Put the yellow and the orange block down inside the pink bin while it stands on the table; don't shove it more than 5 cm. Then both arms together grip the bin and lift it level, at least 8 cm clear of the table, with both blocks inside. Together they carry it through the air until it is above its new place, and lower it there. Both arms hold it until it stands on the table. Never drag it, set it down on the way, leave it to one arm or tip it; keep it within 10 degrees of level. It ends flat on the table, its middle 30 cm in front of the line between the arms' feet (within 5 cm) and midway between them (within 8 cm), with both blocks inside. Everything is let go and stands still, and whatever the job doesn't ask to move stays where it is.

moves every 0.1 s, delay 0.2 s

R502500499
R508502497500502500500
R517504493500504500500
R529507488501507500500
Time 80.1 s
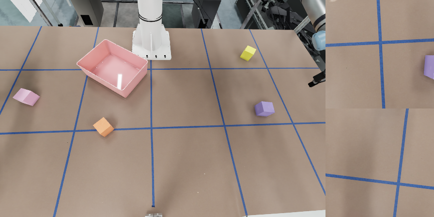C565 R307621299498600494401497484088 L690624342501600500400501501088

R542510483501510501500
R555513479501513501500
R567516477501516501500
R580519476501518501500
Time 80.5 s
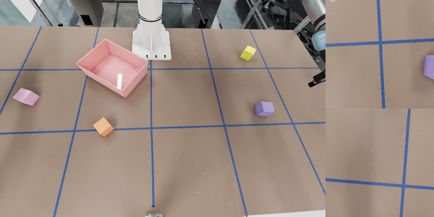C565 R314623296498600495401497490088 L690624342501600500400501501088

R591522477500521501500
R602525479500522500500
R611527482500524500500
R619529487500525500500
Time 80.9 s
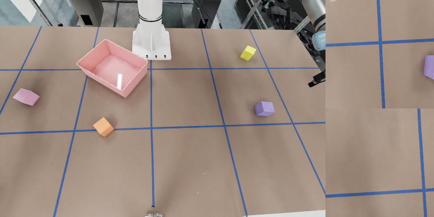C565 R336628290496600496400496508088 L690624342501600500400501501088

R626530492500526499500
R598523496500520499500
R601523501500520499500
R604523507500520499500
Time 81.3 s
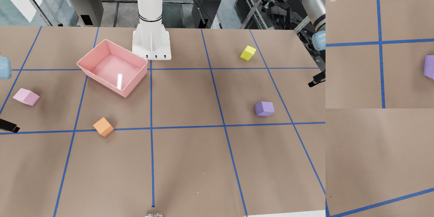C565 R361634287496600497404497526088 L690624342501600500400501501088

R615525512500522499500
R622526518500524498500
R623525523501524498500
R620523528501524497500
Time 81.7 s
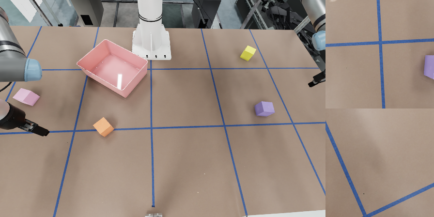C565 R386640289496600498410497543088 L690624342501600500400501501088

R614521531501523497500
R604518532501521497500
R593515531501518498500
R579512529501516498500
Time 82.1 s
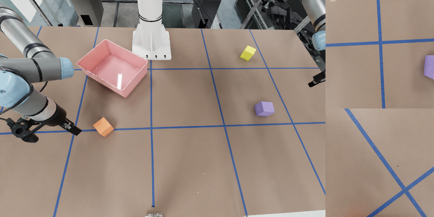C565 R414646296498600499420499560088 L690624342501600500400501501088

R563509524501512498500
R546507519501509499500
R530504512500506499500
R518502507500503499500
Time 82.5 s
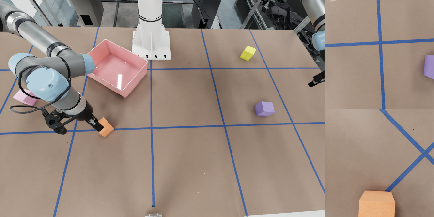C565 R433649303499600500428499570088 L690624342501600500400501501088

R509501504
R505500502
R503500501
R502499500
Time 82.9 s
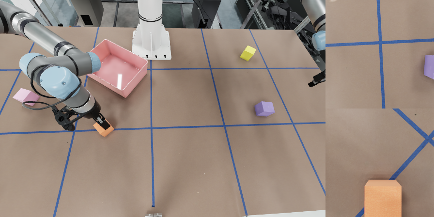C565 R436649304500600500430500571088 L690624342501600500400501501088

R502499500
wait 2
L497504504
L489514515503502499500
L477529532506505498500
L464545553509509497500
L453557576513513496500
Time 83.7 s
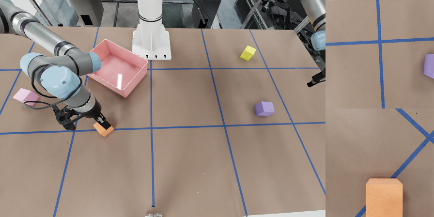C565 R437649304500600500430500571088 L688626343501600501400501502088

L445563599515516495500
L456549582512513496500
L454545596514515496500
L454539608515517495500
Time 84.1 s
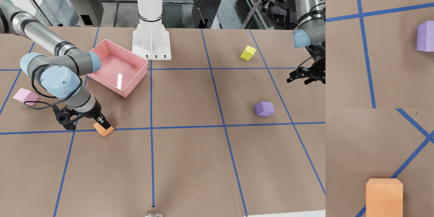C565 R437649304500600500430500571088 L677640362505599511401504513088

L453533625516519495500
L464522601513516496500
L466512606513517497500
L470502605513517497500
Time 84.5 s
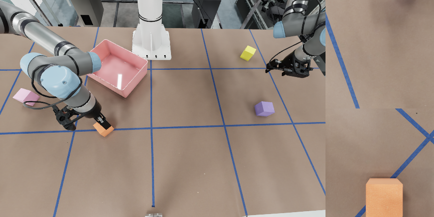C565 R437649304500600500430500571088 L665650391512596523404505529088

L472493608514518497500
L475486604514518498500
L479480592513517498500
L484479575511515499500
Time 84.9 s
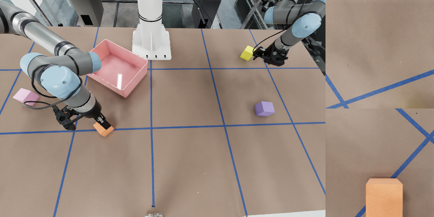C565 R437649304500600500430500571088 L659650413518593531409504541088

L488482554508511499500
L493487534505507500500
L496492519502504500500
L498495509
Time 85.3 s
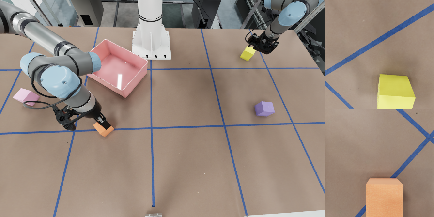C565 R437649304500600500430500571088 L655646431523590537414500552088

L499497504
L500498502
hold
hold
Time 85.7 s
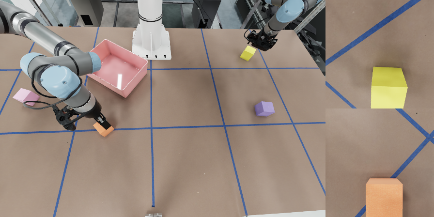C565 R437649304500600500430500571088 L654645432523590537415500553088

hold
hold
hold
hold
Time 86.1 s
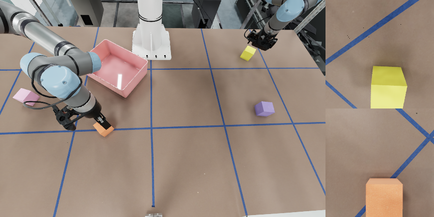C565 R437649304500600500430500571088 L654645433523590537415500553088

R499505498 L500506501496501503500
R497509496 L501512503492502505500
R496513494 L502517504489502507500
R496515492 L503521505486503509500
R496516492 L503522506485503510500
R496517492 L503522506484503511500
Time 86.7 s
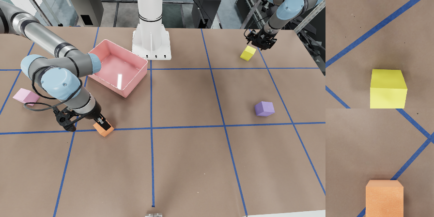C565 R436651303500600500430500571088 L654648433520593530416500554088

R497517492 L503522506486502510500
R498517493 L503522505487502509500
R498518494 L503522505491501507500
R499518494 L503523505494501504500
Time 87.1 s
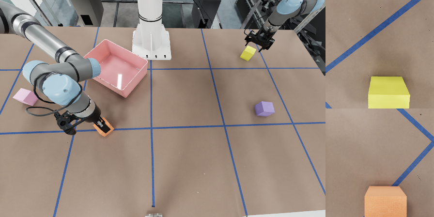C565 R434655301500600500430500571088 L655653435512598517418500557088

R500519496 L502523504497500503500
R500519496 L502524504
R501517498 L500522503
R501515498 L499519502
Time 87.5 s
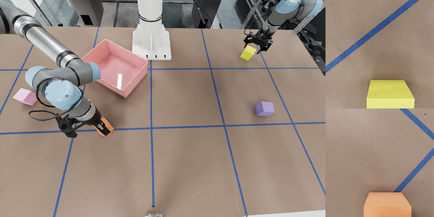C565 R434660300500600500430500571088 L656659436509599512418500557088

R502511499 L499515501
R502508500 L499511501
R502505500500500500460 L499508500500500500460
R502503500500500500460 L499505500500500500460
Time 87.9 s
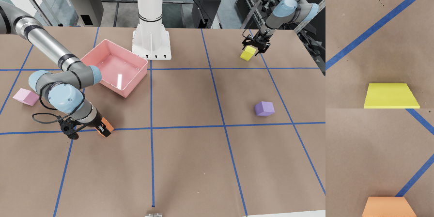C565 R433663299500600500430500571088 L656663436508599512418500557088

R502502500500500500460 L499503500500501500460
R502501500 L499502500
R502500500500500500460 L500502500500500500460
R502500501500500500460 L500501500500500500460
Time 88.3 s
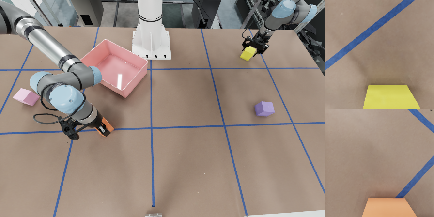C565 R434664299500600500430500571059 L656664436508599512418500557061

R501500501500500500460 L500501500500500500460
R501500501500500500460 L500501500500500500460
L500500500500500500460
hold
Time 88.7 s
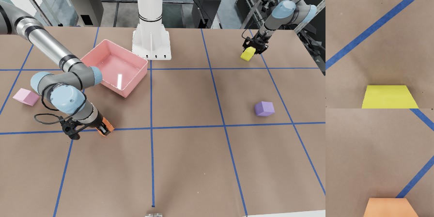C565 R434664299500600500430500571059 L656664436508599512418500557061

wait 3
R499487503 L496488500
R499475506 L493475499
R496461524 L476461494
R493452540 L461450489
R491447556 L446445485
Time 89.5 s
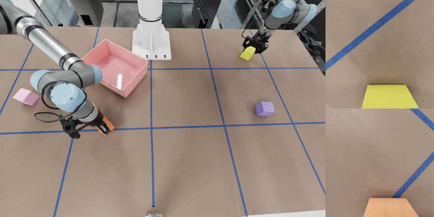C565 R435659302500600500430500571059 L653659436508599512418500557061

R491445567 L435443482
R491446575 L429443481
R492459559 L445456485
R492459560 L444456485
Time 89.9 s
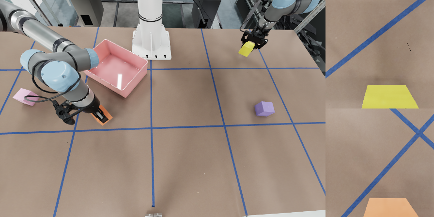C565 R433646316500600500430500571059 L639647432508599512418500557061

R492458562 L440455484
R492454569 L433451482
R491450574 L428447481
R493461558 L444458485
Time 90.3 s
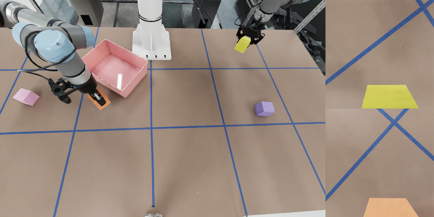C565 R432637329500600500430500571059 L627638428509599512418500557061

R492460560 L442457485
R493464554 L448461486
R493465553 L449462487
R495474539 L462471490
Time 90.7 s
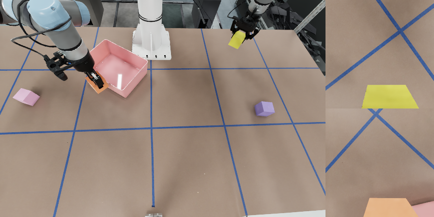C565 R430627345500600500430500571059 L612627424509599512418500557061

R496483526 L474480493
R497491514 L486488496
R498496507 L493493498
R498498503 L496496499
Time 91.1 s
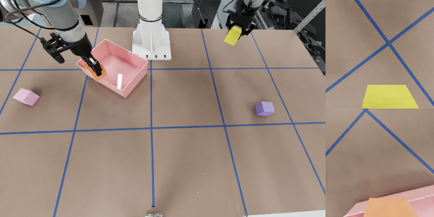C565 R429620354500600500430500571059 L603621422509599512418500557061

L498497500
L499498500
hold
hold
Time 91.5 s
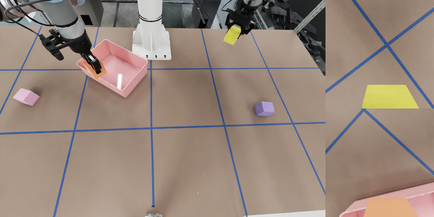C565 R429620355500600500430500571059 L602620422509599512418500557061

hold
hold
hold
hold
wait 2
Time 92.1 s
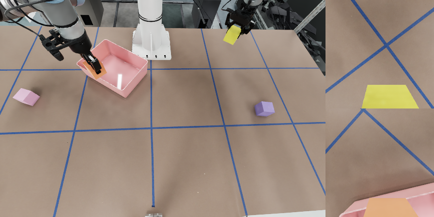C565 R429620354500600500430500571059 L602620422508599512418500557061

hold
R501505510500499500490
R499517535500495501490
R496530569500489502490
R492537601500484502490
R489536619500481501490
R490526597500484500490
R489517590500485499490
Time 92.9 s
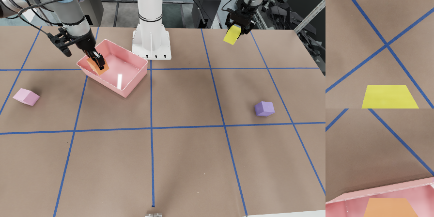C565 R428628372499600500423499564059 L602620422508599512418500557061

R491509569500489498490
R493504549500492499490
R495502531500495499490
R497500517
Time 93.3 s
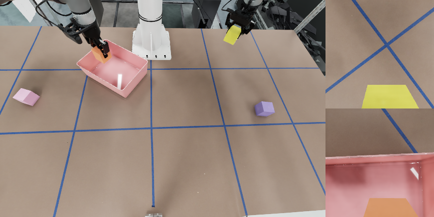C565 R426632393500600500416500554059 L602620422509599512418500557061

R498500509
R499500505
R499500503
hold
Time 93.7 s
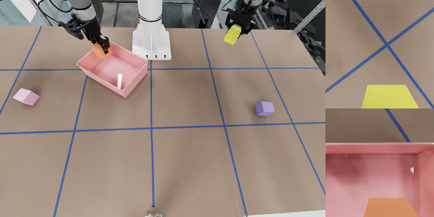C565 R425632396500600500415500553059 L602620422509599512418500557061

hold
hold
hold
hold
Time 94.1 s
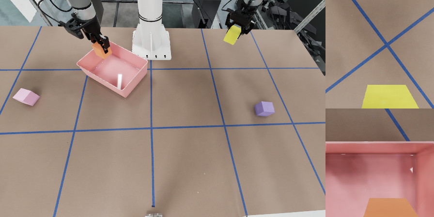C565 R425632396500600500415500553059 L602620422508599512418500557061

R501506499
R501512498
R501517498
R500521498
R500523499
R499524499
R499525499
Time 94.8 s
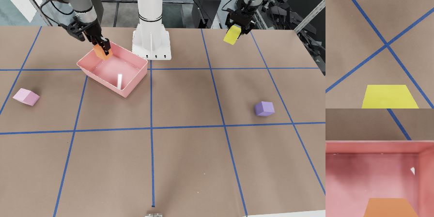C565 R425636396500600500415500553059 L602620422508599512418500557061

R499525499
R500525498
R500525498
R500525498
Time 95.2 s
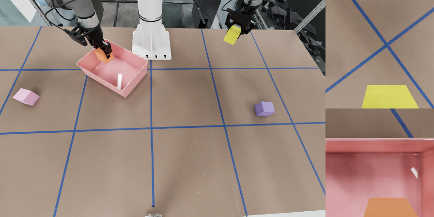C565 R425641396500600500415500553059 L602620422508599512418500557061

R500525499
R499525499
R499525499
R499525499
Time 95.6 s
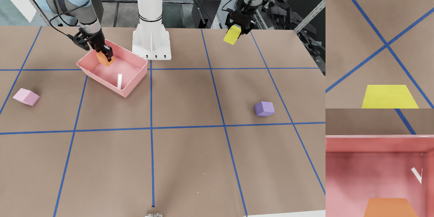C565 R425647395500600500415500553059 L602620422508599512418500557061

R499525499
R500525499
R500525499
R500525499
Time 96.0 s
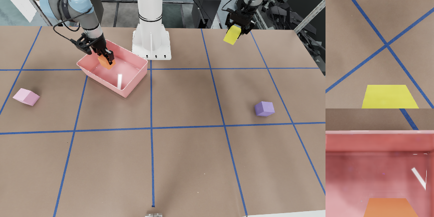C565 R425653395500600500415500553059 L602620422508599512418500557061

R501525500
R501522500
R501519500
R501514500
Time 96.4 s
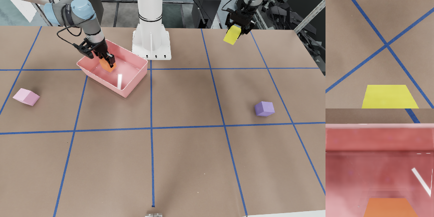C565 R425659395500600500415500553059 L602620422508599512418500557061

R500510500
R500507500500499500520
R500504500500499500520
R501503500500499500520
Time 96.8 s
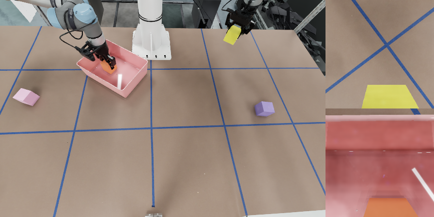C565 R425662395500600500415500553059 L602620422508599512418500557061

R501502500500499500520
R501501500500499500515
hold
hold
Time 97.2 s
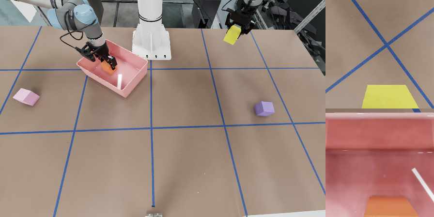C565 R425663395500600500415500552079 L602620422508599512418500557061

hold
hold
hold
hold
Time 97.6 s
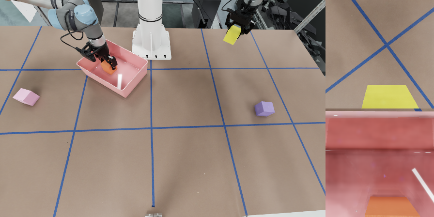C565 R425662395500600500414500552078 L602620422508599512418500557061

hold
R499485500
R499470500
R494452503
R487438506499501498500
R473436515498501497500
R461438522497501496500
R451443529497500495500
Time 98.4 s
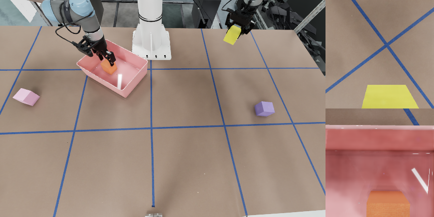C565 R424651396501600500414501552078 L602620422508599512418500557061

R445446533497500495500
R448452531497500495500
R452457529498500495500
R466469520498500497500
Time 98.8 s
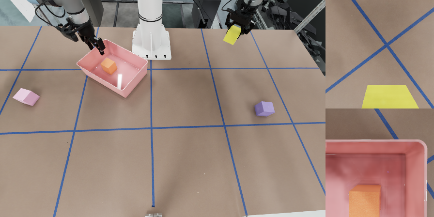C565 R412638403505600497415506552078 L602620422508599512418500557061

R479480513
R489488507
R495494503
R497497501
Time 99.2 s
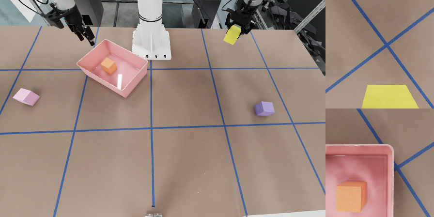C565 R404631408507600495415508551078 L602620422508599512418500557061

R499498500
hold
hold
hold
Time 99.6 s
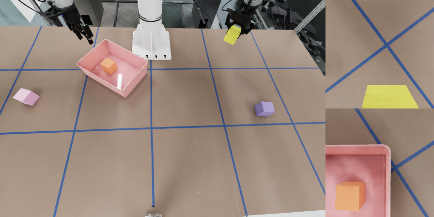C565 R403630408507600495415509552078 L602620422508599512418500557061

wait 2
R497501497
R489503487500500501500
R477505472500499502500
R461506456500499504500
R446506442500499505500
R432503431500499505500
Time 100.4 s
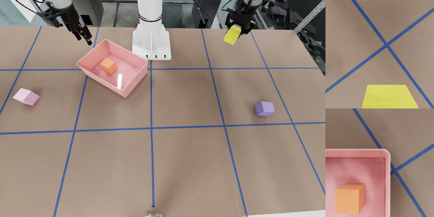C565 R400631404506600495415508551078 L602620422508599512418500557061

R422498426500500504500
R415492426501500502500
R413487430501501499500
R415483438501501497500
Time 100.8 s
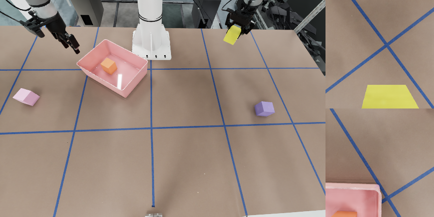C565 R384631388502600495414504551078 L602620422508599512418500557061

R422480448500501495500
R434481459500501495500
R450484471499501495500
R467489482500500497500
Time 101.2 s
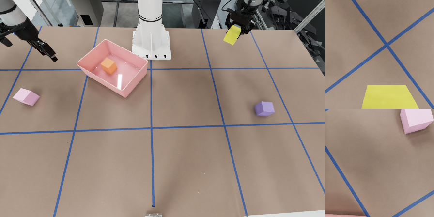C565 R364627373505600496415506552078 L602620422508599512418500557061

R481494490
R490497495
R495499498
R497500499
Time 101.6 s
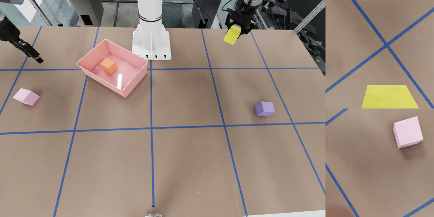C565 R357624369507600496415509552078 L602620422508599512418500557061

hold
hold
hold
hold
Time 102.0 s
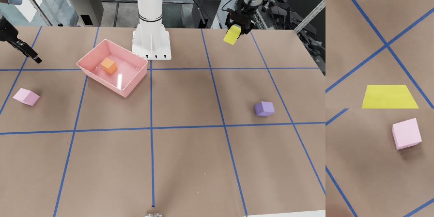C565 R356624368507600496415508552078 L602620422508599512418500557061

hold
L498501499
L493504497
L485508493
L475512488
L464515483
L453516478
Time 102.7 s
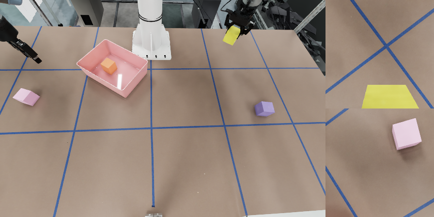C565 R356624368507600496415508552078 L599622420508599512418500557061

L442515473
L433512468500499500490
L425505465
L419497462
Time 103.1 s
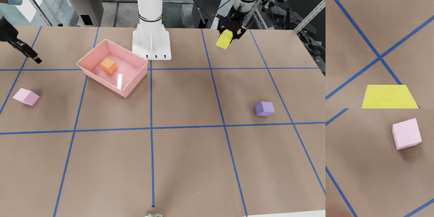C565 R356624368507600496415508552078 L586625414508599512418500557061

L415488461
L414479462500499500490
L416472464
L422465467
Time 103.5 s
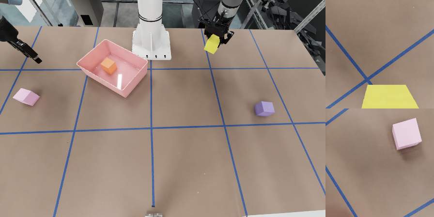C565 R356624368507600496415508552078 L569624406508599512418500557061

L429462471
L439462476500499500490
L451466481
L465473487
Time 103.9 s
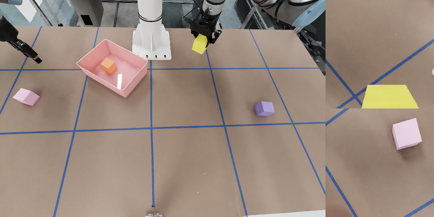C565 R356624368507600496415508552078 L551617398508599512417500556061

L478482492
L487489495
L493494497
L496497499
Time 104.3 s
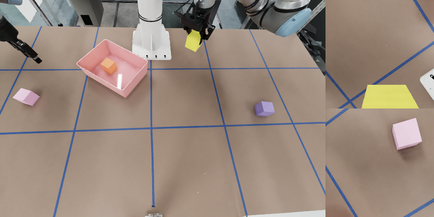C565 R356624368507600496415508552078 L543610395508599512417500555061

L498499499
hold
hold
L496502498
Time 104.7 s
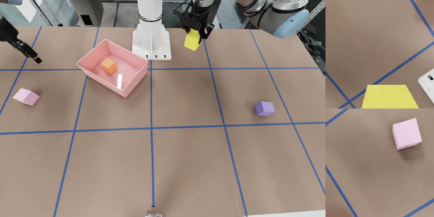C565 R356624368507600496415508552078 L542610395508599512417500555061

L484508495
L467516489
L445526483500499500490
L422534477
L402540473
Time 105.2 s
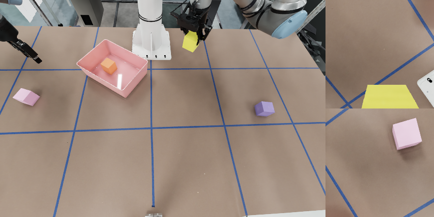C565 R356624368507600496415508552078 L537612393508599512417500555061

L385543472
L407533479
L399532480500499500490
L391529482
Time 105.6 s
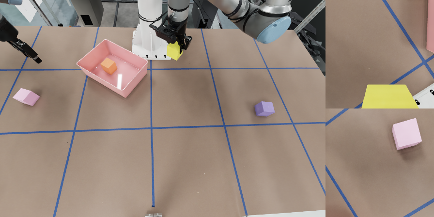C565 R356624368507600496415508552078 L514622387509599512416500555061

L379528483500498500490
L372524485
L401517490
L405512493
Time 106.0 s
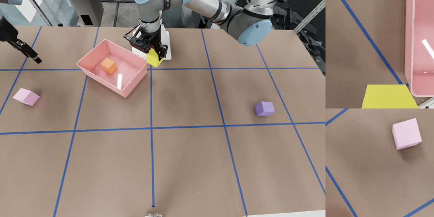C565 R356624368507600496415508552078 L488629382509599513416501554061

L412508496
L416505498500499501490
L425503500
L442501501
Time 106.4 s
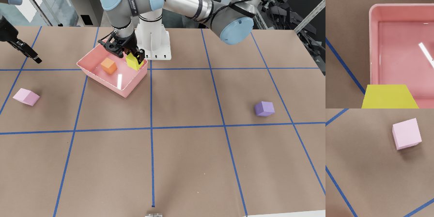C565 R356624368507600496415508552078 L465632380509599513415501553061

L462500501
L477500502
L488500502
L494500502
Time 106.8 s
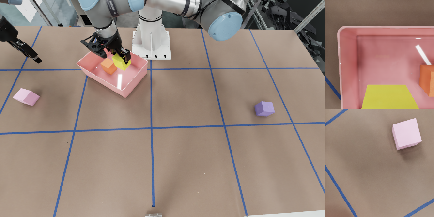C565 R356624368507600496415508552078 L452632380508599513415500552061

L497500501
L498500501
hold
hold
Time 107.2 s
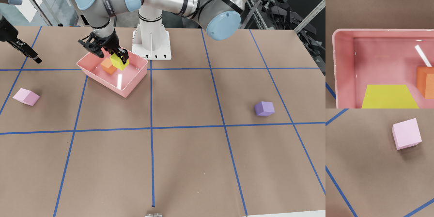C565 R356624368507600496415508552078 L451632380508599513415500552061

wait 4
L500506500
L500512501
L500518501
L500522502
L501525502
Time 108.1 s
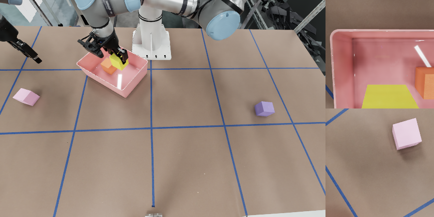C565 R356624368507600496415508552078 L450633380507599513415499552061

L501526502
L501526502
L501526502
L501526502
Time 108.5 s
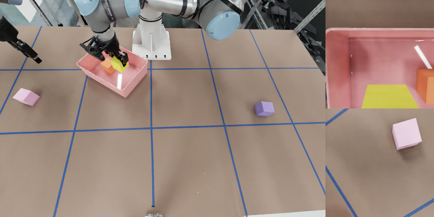C565 R356624368507600496415508552078 L449639381507599513415500552061

L501527502
L501527502
L501527502
L501527502
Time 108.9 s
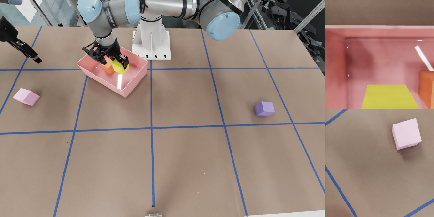C565 R356624368507600496415508552078 L449644381507599513415500552061

L501526501
L501526501
L502526501
L502527501
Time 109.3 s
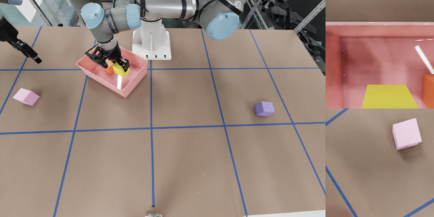C565 R356624368507600496415508552078 L449651382507599513415500552061

L502527501
L502527501
L502527501
L502524500
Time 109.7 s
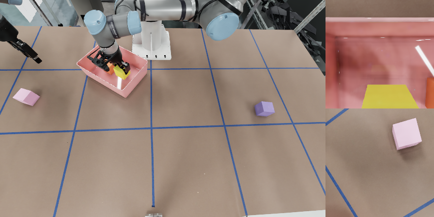C565 R356624368507600496415508552078 L449656382507599513415500552061

L503521500
L503516500
L503512500
L503509500500501499518
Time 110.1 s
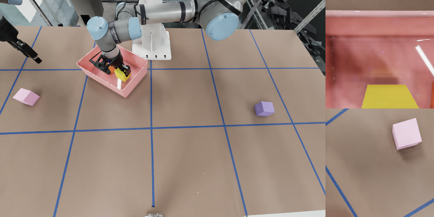C565 R356624368507600496415508552078 L448661382507599513415500552061

L503506500500501499518
L502505500500501499518
L502503500500500499518
L501502500500500500518
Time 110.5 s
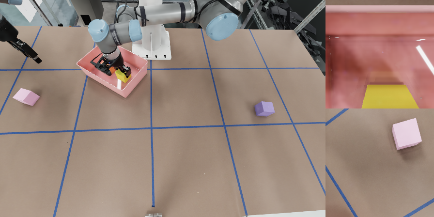C565 R356624368507600496415508552078 L449662382508599513415500553061

hold
hold
hold
hold
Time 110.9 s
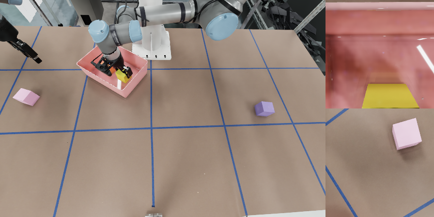C565 R356624368507600496415508552078 L449663382508599512415500553079

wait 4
L500485500
L500470500
L506452496499500501500
L512438492498500503500
L526436482497500506500
L539439475496500508500
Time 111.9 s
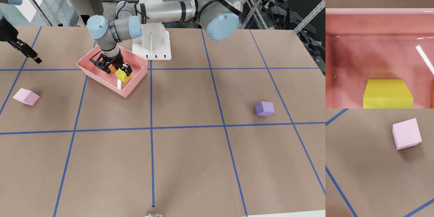C565 R356624368507600496415508552078 L449655382507599512415499553079

L549443468495500509500
L556447464495500510500
L553453466495499509500
L549459469495499509500
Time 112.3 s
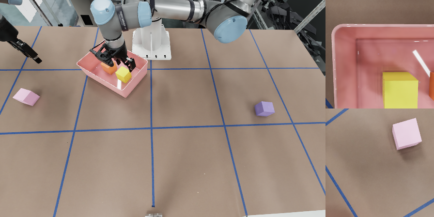C565 R356624368507600496415508552078 L460639375499600508415495553079

L535471477496499506500
L523481485498500504500
L513489491
L507494495
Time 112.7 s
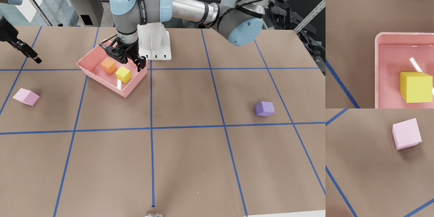C565 R356624368507600496415508552078 L469632369494600505415492553079

L503497497
L502499498
hold
hold
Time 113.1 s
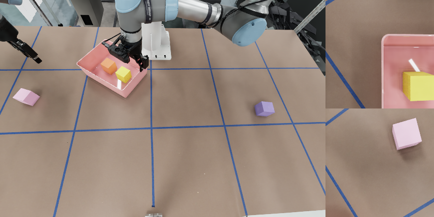C565 R356624368507600496415508552078 L471630368492600505416491553079

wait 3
R503502502
R512506507500500501500
R525513515500500503500
R540519526500500504500
R556524537500500505500
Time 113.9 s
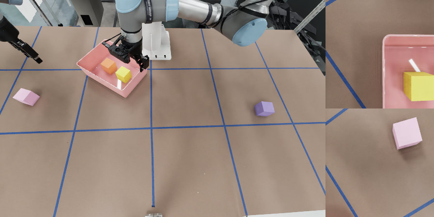C565 R357625369507600496415508552078 L471630368493600505416491553079

R569527550500500505500
R579526561499499503500
R585523572
R585518579499500498500
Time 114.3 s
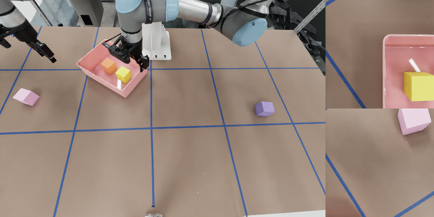C565 R371632378502600496414504552078 L471631368493600505416491553079

R582512582499501496500
R573506579500502494500
R561501570500502494500
R545498555500502495500
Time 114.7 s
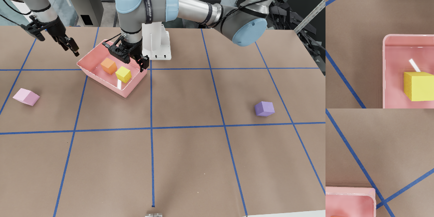C565 R393636399504600495415506552078 L471631368493600505416491553079

R530497537500501496500
R518498522
R510498511
R505499505
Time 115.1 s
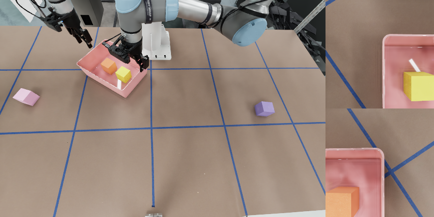C565 R401636410507600495415509553078 L471631368493600505416491553079

R503499502
R502499501
R502499501
hold
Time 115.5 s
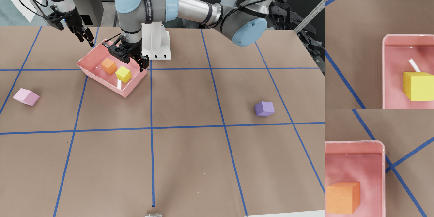C565 R402636410508600495415509553078 L471631368493600505416491553079

hold
hold
hold
hold
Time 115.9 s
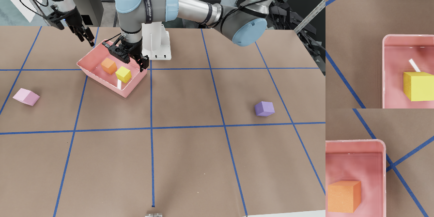C565 R402636411508600495416510553078 L471631368493600505416491553079

hold
R500505499500500501478 L500505500500500500478
R501509498500500501478 L500511500500500500478
R502513497500500501478 L500516500500500500478
R502515497 L501522500
R502517497500500500493 L502525500500499499488
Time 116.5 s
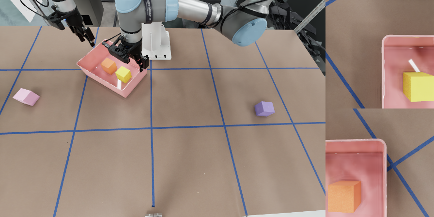C565 R403637410508600495416509553064 L470631368492600505416491553069

R502517497 L502526500
R502517497 L502526500
R502518497 L502526500
R502518497 L501526500
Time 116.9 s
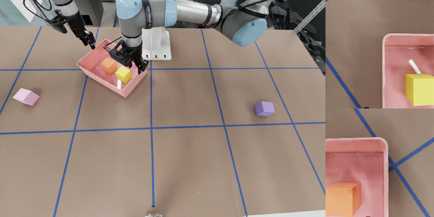C565 R403640410508600495416509553056 L470636368492600505415491553057

R502518498 L501526501
R501518498 L501526501
R501518498 L501526501
R501518498 L501526501
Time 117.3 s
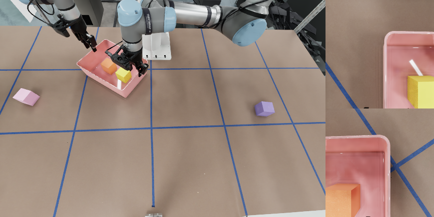C565 R404645409508600495416509553056 L470642368492600505415491552057

R501518498 L501526501
R501516499 L501524501
R501514499 L501521501
R500511499 L502517501
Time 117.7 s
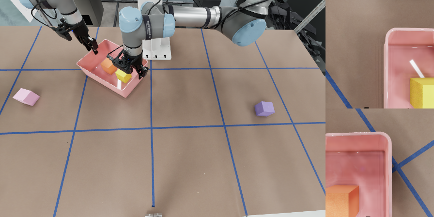C565 R404649409508600495416509553056 L470648368492600505415491552057

R500508499 L502513501
R500505499500500500460 L502509501500500500460
R500503499500500500460 L502507501500500500460
R499502500500500500460 L502505501500500500460
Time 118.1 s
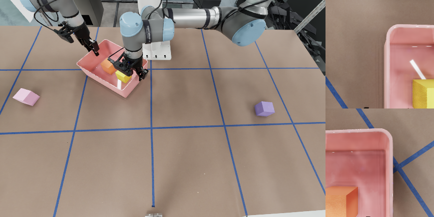C565 R405651409508600495416509553056 L470651368492600505415491552057

L502504501
R499501500500500500460 L502504500500500499460
R499501500500500500474 L502503500500500499470
R499500500500500500484 L502502500500500499484
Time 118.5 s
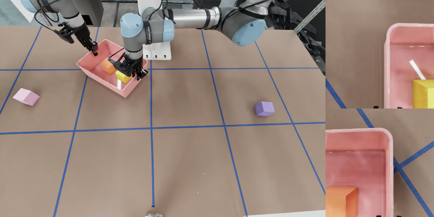C565 R405652409508600495416509553016 L470651368492600505415491553017

R499500500500500500484 L501501500500500500484
L501500500500500500490
R499500500500500501495
R499500500500500501495
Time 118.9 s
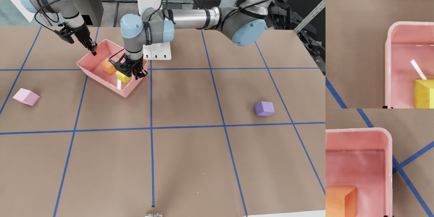C565 R404652409508600495416509553005 L470652368493600505415491553005

hold
hold
hold
hold
hold
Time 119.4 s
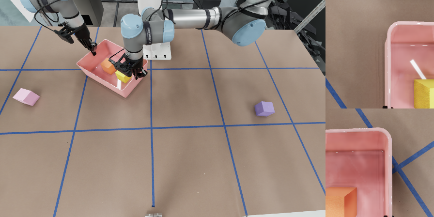C565 R404652409507600495415509553005 L470652368492600505415491553005

R501492500 L501492499
R501484500 L501484499
R501464500 L501464499
R501446500 L500446499
R509435497 L507433496
R516429495 L515426494
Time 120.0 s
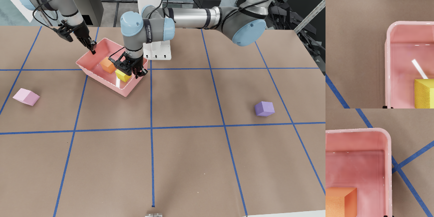C565 R404646409507600495415509553005 L470647369493600505415491553005

R525436493 L523433492
R530445492 L529442491
R525462494 L524459492
R519476496 L517474494
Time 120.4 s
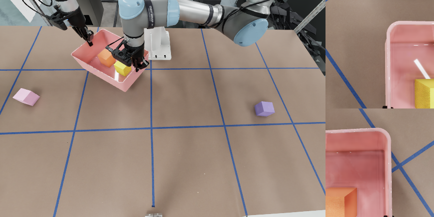C565 R409629407507600495415508553005 L475630367493600505415491553005

R511486498 L510485496
R506493499 L505492497
R504496499 L502495498
R503498500 L501497498
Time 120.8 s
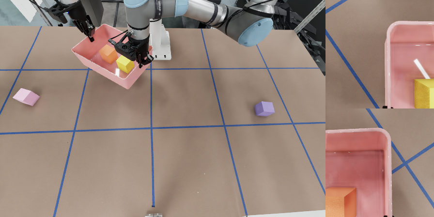C565 R412625407507600495415508553005 L478626367493600505415491553005

R502498500 L501498498
hold
hold
hold
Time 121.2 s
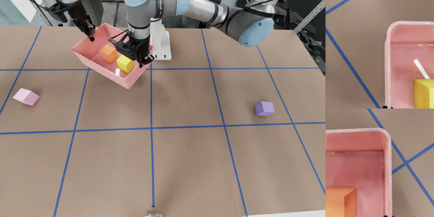C565 R413625407507600495415509553005 L479625366493600505415491553005

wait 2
R504501498500499500495 L505500500
R509501495500498500495 L511500500500498500496
R514501493500497500495 L517500500
R515501492500497500495 L519500500500497500496
R517501491500496500495 L521500500500496500496
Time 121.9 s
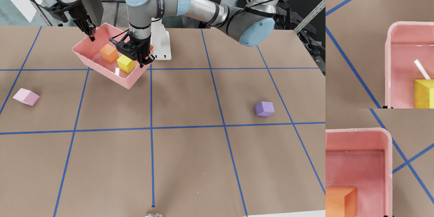C565 R414624406508600495415509552005 L480625366492600505415491552005

R517501490500496500495 L522500500500496500496
R518501490500496500495 L523500500500496500496
R517501490500497500495 L522500500500497500496
R518501490500497500495 L522500500500497500496
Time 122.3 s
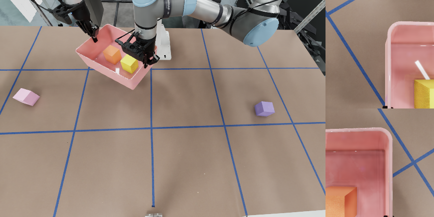C565 R418624404508600496413509549005 L485625366492600504414491549005

R518501490500497500495 L523500500501497500496
R519501490500497500495 L523500500501496500496
R518501490500497500495 L522500500501497500496
R518501490500497501495 L522500500500496500496
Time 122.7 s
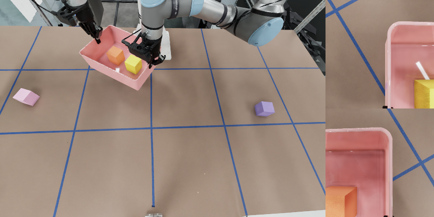C565 R424624402508600496412509547005 L492625365492600504412491547005

R518501490500496501495 L522500500500496500496
R519501489500496501495 L523500500500496500496
R518501490500496500495 L521499500500497500496
R518501490500497500495 L522499500500497500496
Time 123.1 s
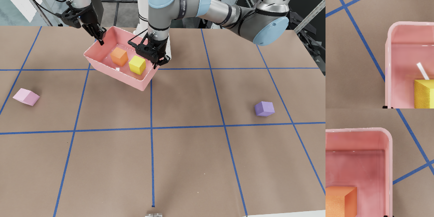C565 R428625399508600496411509544005 L497625365492600504411491544005

R518501490500497500495 L522499500500497500496
R519500489500497500495 L523499500500497500496
R518500490500497500495 L521500500500497500496
R518501489499497500495 L522500500500496501496
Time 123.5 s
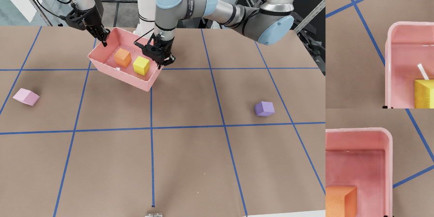C565 R432625397508600497410509542005 L502625365492600503410492542005

R519501489499496501495 L522500500501496501496
R519501489499496501495 L523500500501496501496
R518501490500496501495 L522500500501497500496
R518501490500496500495 L522499500500497500496
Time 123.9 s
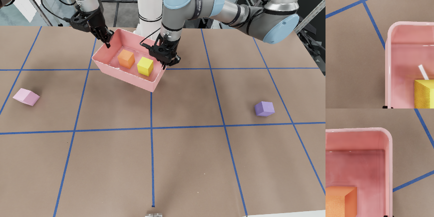C565 R437624395509600497408509539005 L508625364492600503408491539005

R519501489500497500495 L522499500500497500496
R519501489500497500495 L523499500500496500496
R518501490500497500495 L521500500500496500496
R519501489500497501495 L522500500500496500496
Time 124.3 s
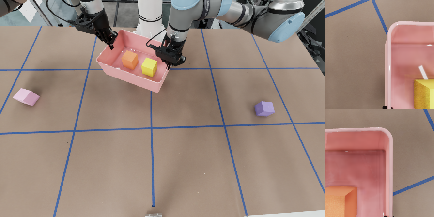C565 R441625393509600497407509536005 L513625364492600503407491537005

R519501489500497501495 L522500500500496500496
R520502489500496501495 L523501500500497500496
R519502490500496500495 L521501500500497500496
R518506491 L520505500
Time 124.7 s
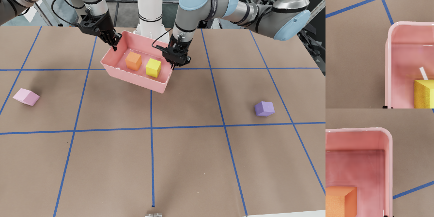C565 R446625390508600497406509533005 L519625364492600503406492533005

R517509492 L518508499
R517513492 L518512498
R515513493 L515512498500499500496
R511516495 L511515499
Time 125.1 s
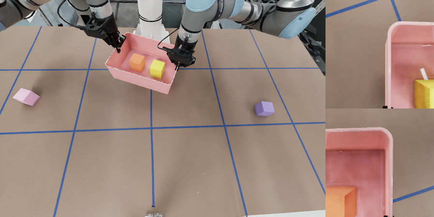C565 R451626388509600498405509531005 L524627363492600502406492532005

R507519496 L507518500
R505522497 L504521500
R503522498 L502522501
R501523499 L501524501
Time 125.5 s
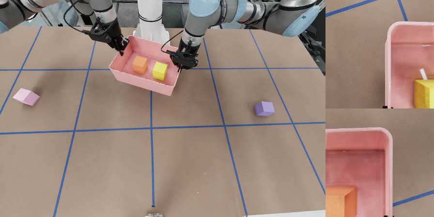C565 R453630387509600498405509531005 L526630363492600502405492531005

R500524500 L500524502
R500524500 L499525502
R500524500 L499524502
R500523500 L499523502
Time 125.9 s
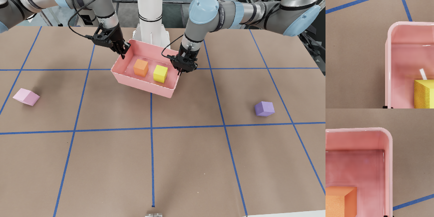C565 R453635387509600498405509531005 L527635363492600502405492531005

R500522500 L499521502
R500520500 L499520502
R499518500 L499518502
R499517500 L499517502
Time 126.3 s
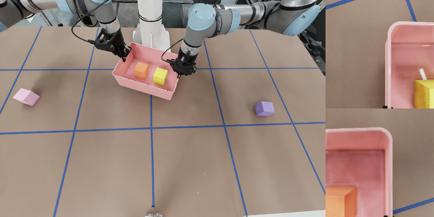C565 R453640387509600498405509531005 L527640363492600502405492531005

R499515500 L499515502
R499514500 L499514502
R499513500 L499513502
R499512500 L499512502
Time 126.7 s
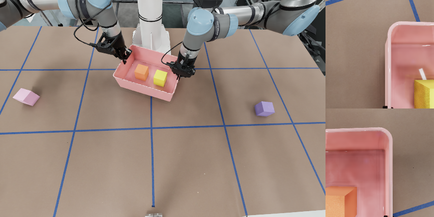C565 R453644387509600498405509531005 L527644363492600502405492531005

R499511500 L499511502
R499510500 L499510502
R500509500 L499509502
R500509500 L499508502
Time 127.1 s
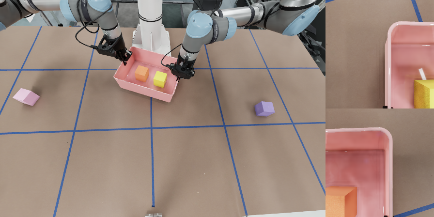C565 R453646387509600498405509531005 L527646363492600502405492531005

R500508500 L499508502
R499507500 L499507502
R499507500 L499506502
R499506501 L499506502
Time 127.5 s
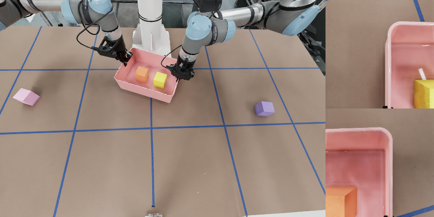C565 R453648387509600498405509531005 L527648363492600502405492531005

R499506501 L499506502
R499506501 L499506502
R499506500 L499506502
R499506500 L499506502
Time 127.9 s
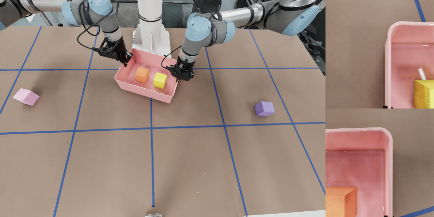C565 R453649387509600498405509531005 L527649363492600502405492531005

R499506500 L499505502
R499505500 L499505502
R499505500 L499505502
R499506500 L499505502
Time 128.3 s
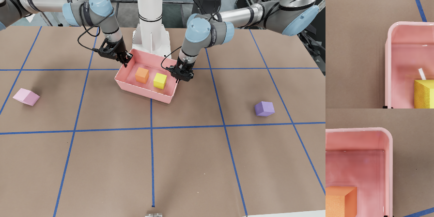C565 R453650387509600498405509531005 L527650363492600502405492531005

R499505500 L499505502
R499504500 L499504502
R499503500 L499503502
R499502500 L499502503
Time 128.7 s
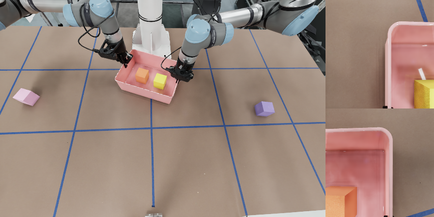C565 R453651387509600498405509531005 L527651363492600502405492531005

L499502503
L499501502
L499501502
hold
R500500500
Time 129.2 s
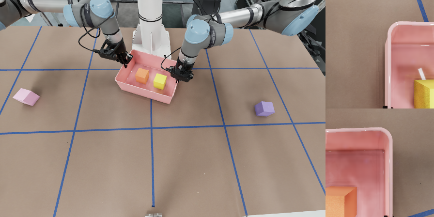C565 R453651387509600497405509531005 L527651363492600502405492531005

L500500500
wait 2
R500499500
R500498501
R499497501
R499497502
R499497502
R500497502500500500539 L501500500500500500540
R500498501500500500539 L501500499500500500540
R500498501500500500539 L501500499500500500540
R500499501500500500539 L501500499500500500540
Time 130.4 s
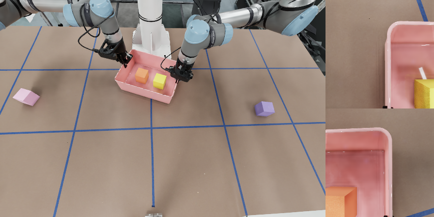C565 R453651387509600497405509531005 L526652363492600503405491531005

R501499501500500500526 L501500499500500500531
R501499501500500500510 L501500499500500500514
hold
hold
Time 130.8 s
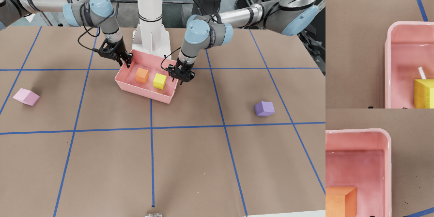C565 R453651388508600497405509531044 L527652363492600503405491531045

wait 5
R498483500 L501483500
R497467500 L502466499
R491444502 L508444498
R485428503 L514427495
R479427505 L519425494
R475431507 L523429493
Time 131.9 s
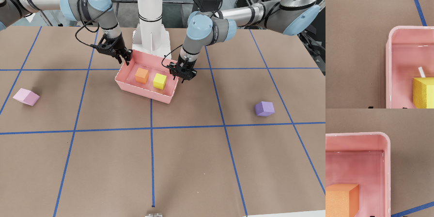C565 R452642388508600497405509531044 L528643363492600503405492531045

R479450506 L518448495
R484468504 L513466496
R490482502 L507481498
R495492501 L504491499
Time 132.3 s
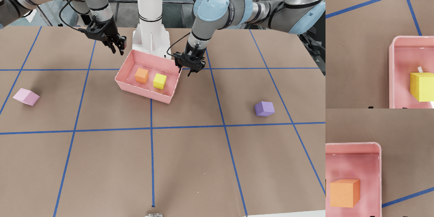C565 R447626390509600497405509531044 L533628361492600503405491531045

R497497500 L502495500
L501497500
R501503499
R502503499
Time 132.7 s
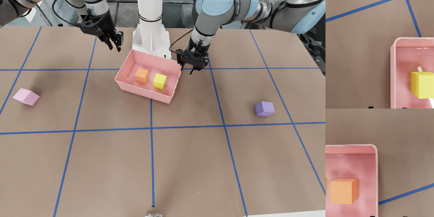C565 R445623390508600497405509531044 L534625361492600503405491531045

R502503499
R502503499
R502502500
hold
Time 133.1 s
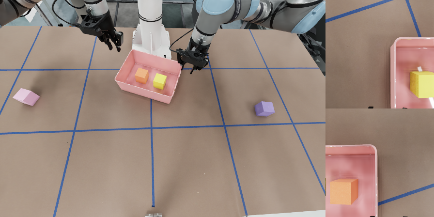C565 R445624390508600497405509531044 L534625361492600503405491531045

hold
hold
hold
hold
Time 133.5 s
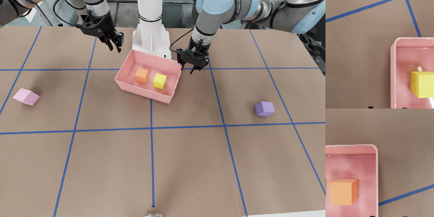C565 R446625390508600497405509531044 L534625361492600503405491531045

hold
hold
hold
hold
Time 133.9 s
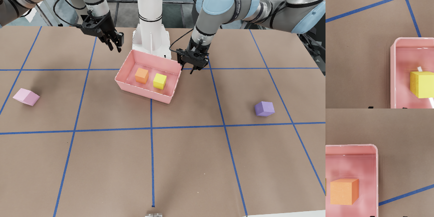C565 R446624390508600497405509531044 L534625361492600503405491531045

hold
hold
hold
hold
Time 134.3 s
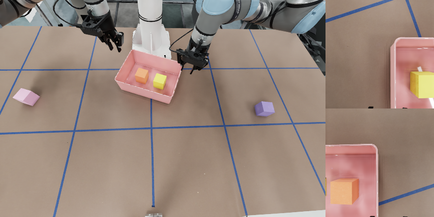C565 R446624390508600497405509531044 L534625361492600503405491531045

hold
hold
hold
hold
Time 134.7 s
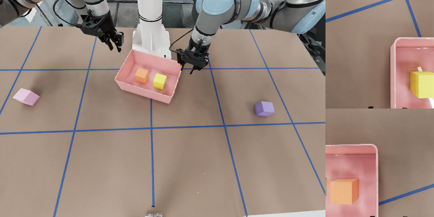C565 R446624390508600497405509531044 L534625361492600503405491531045

done
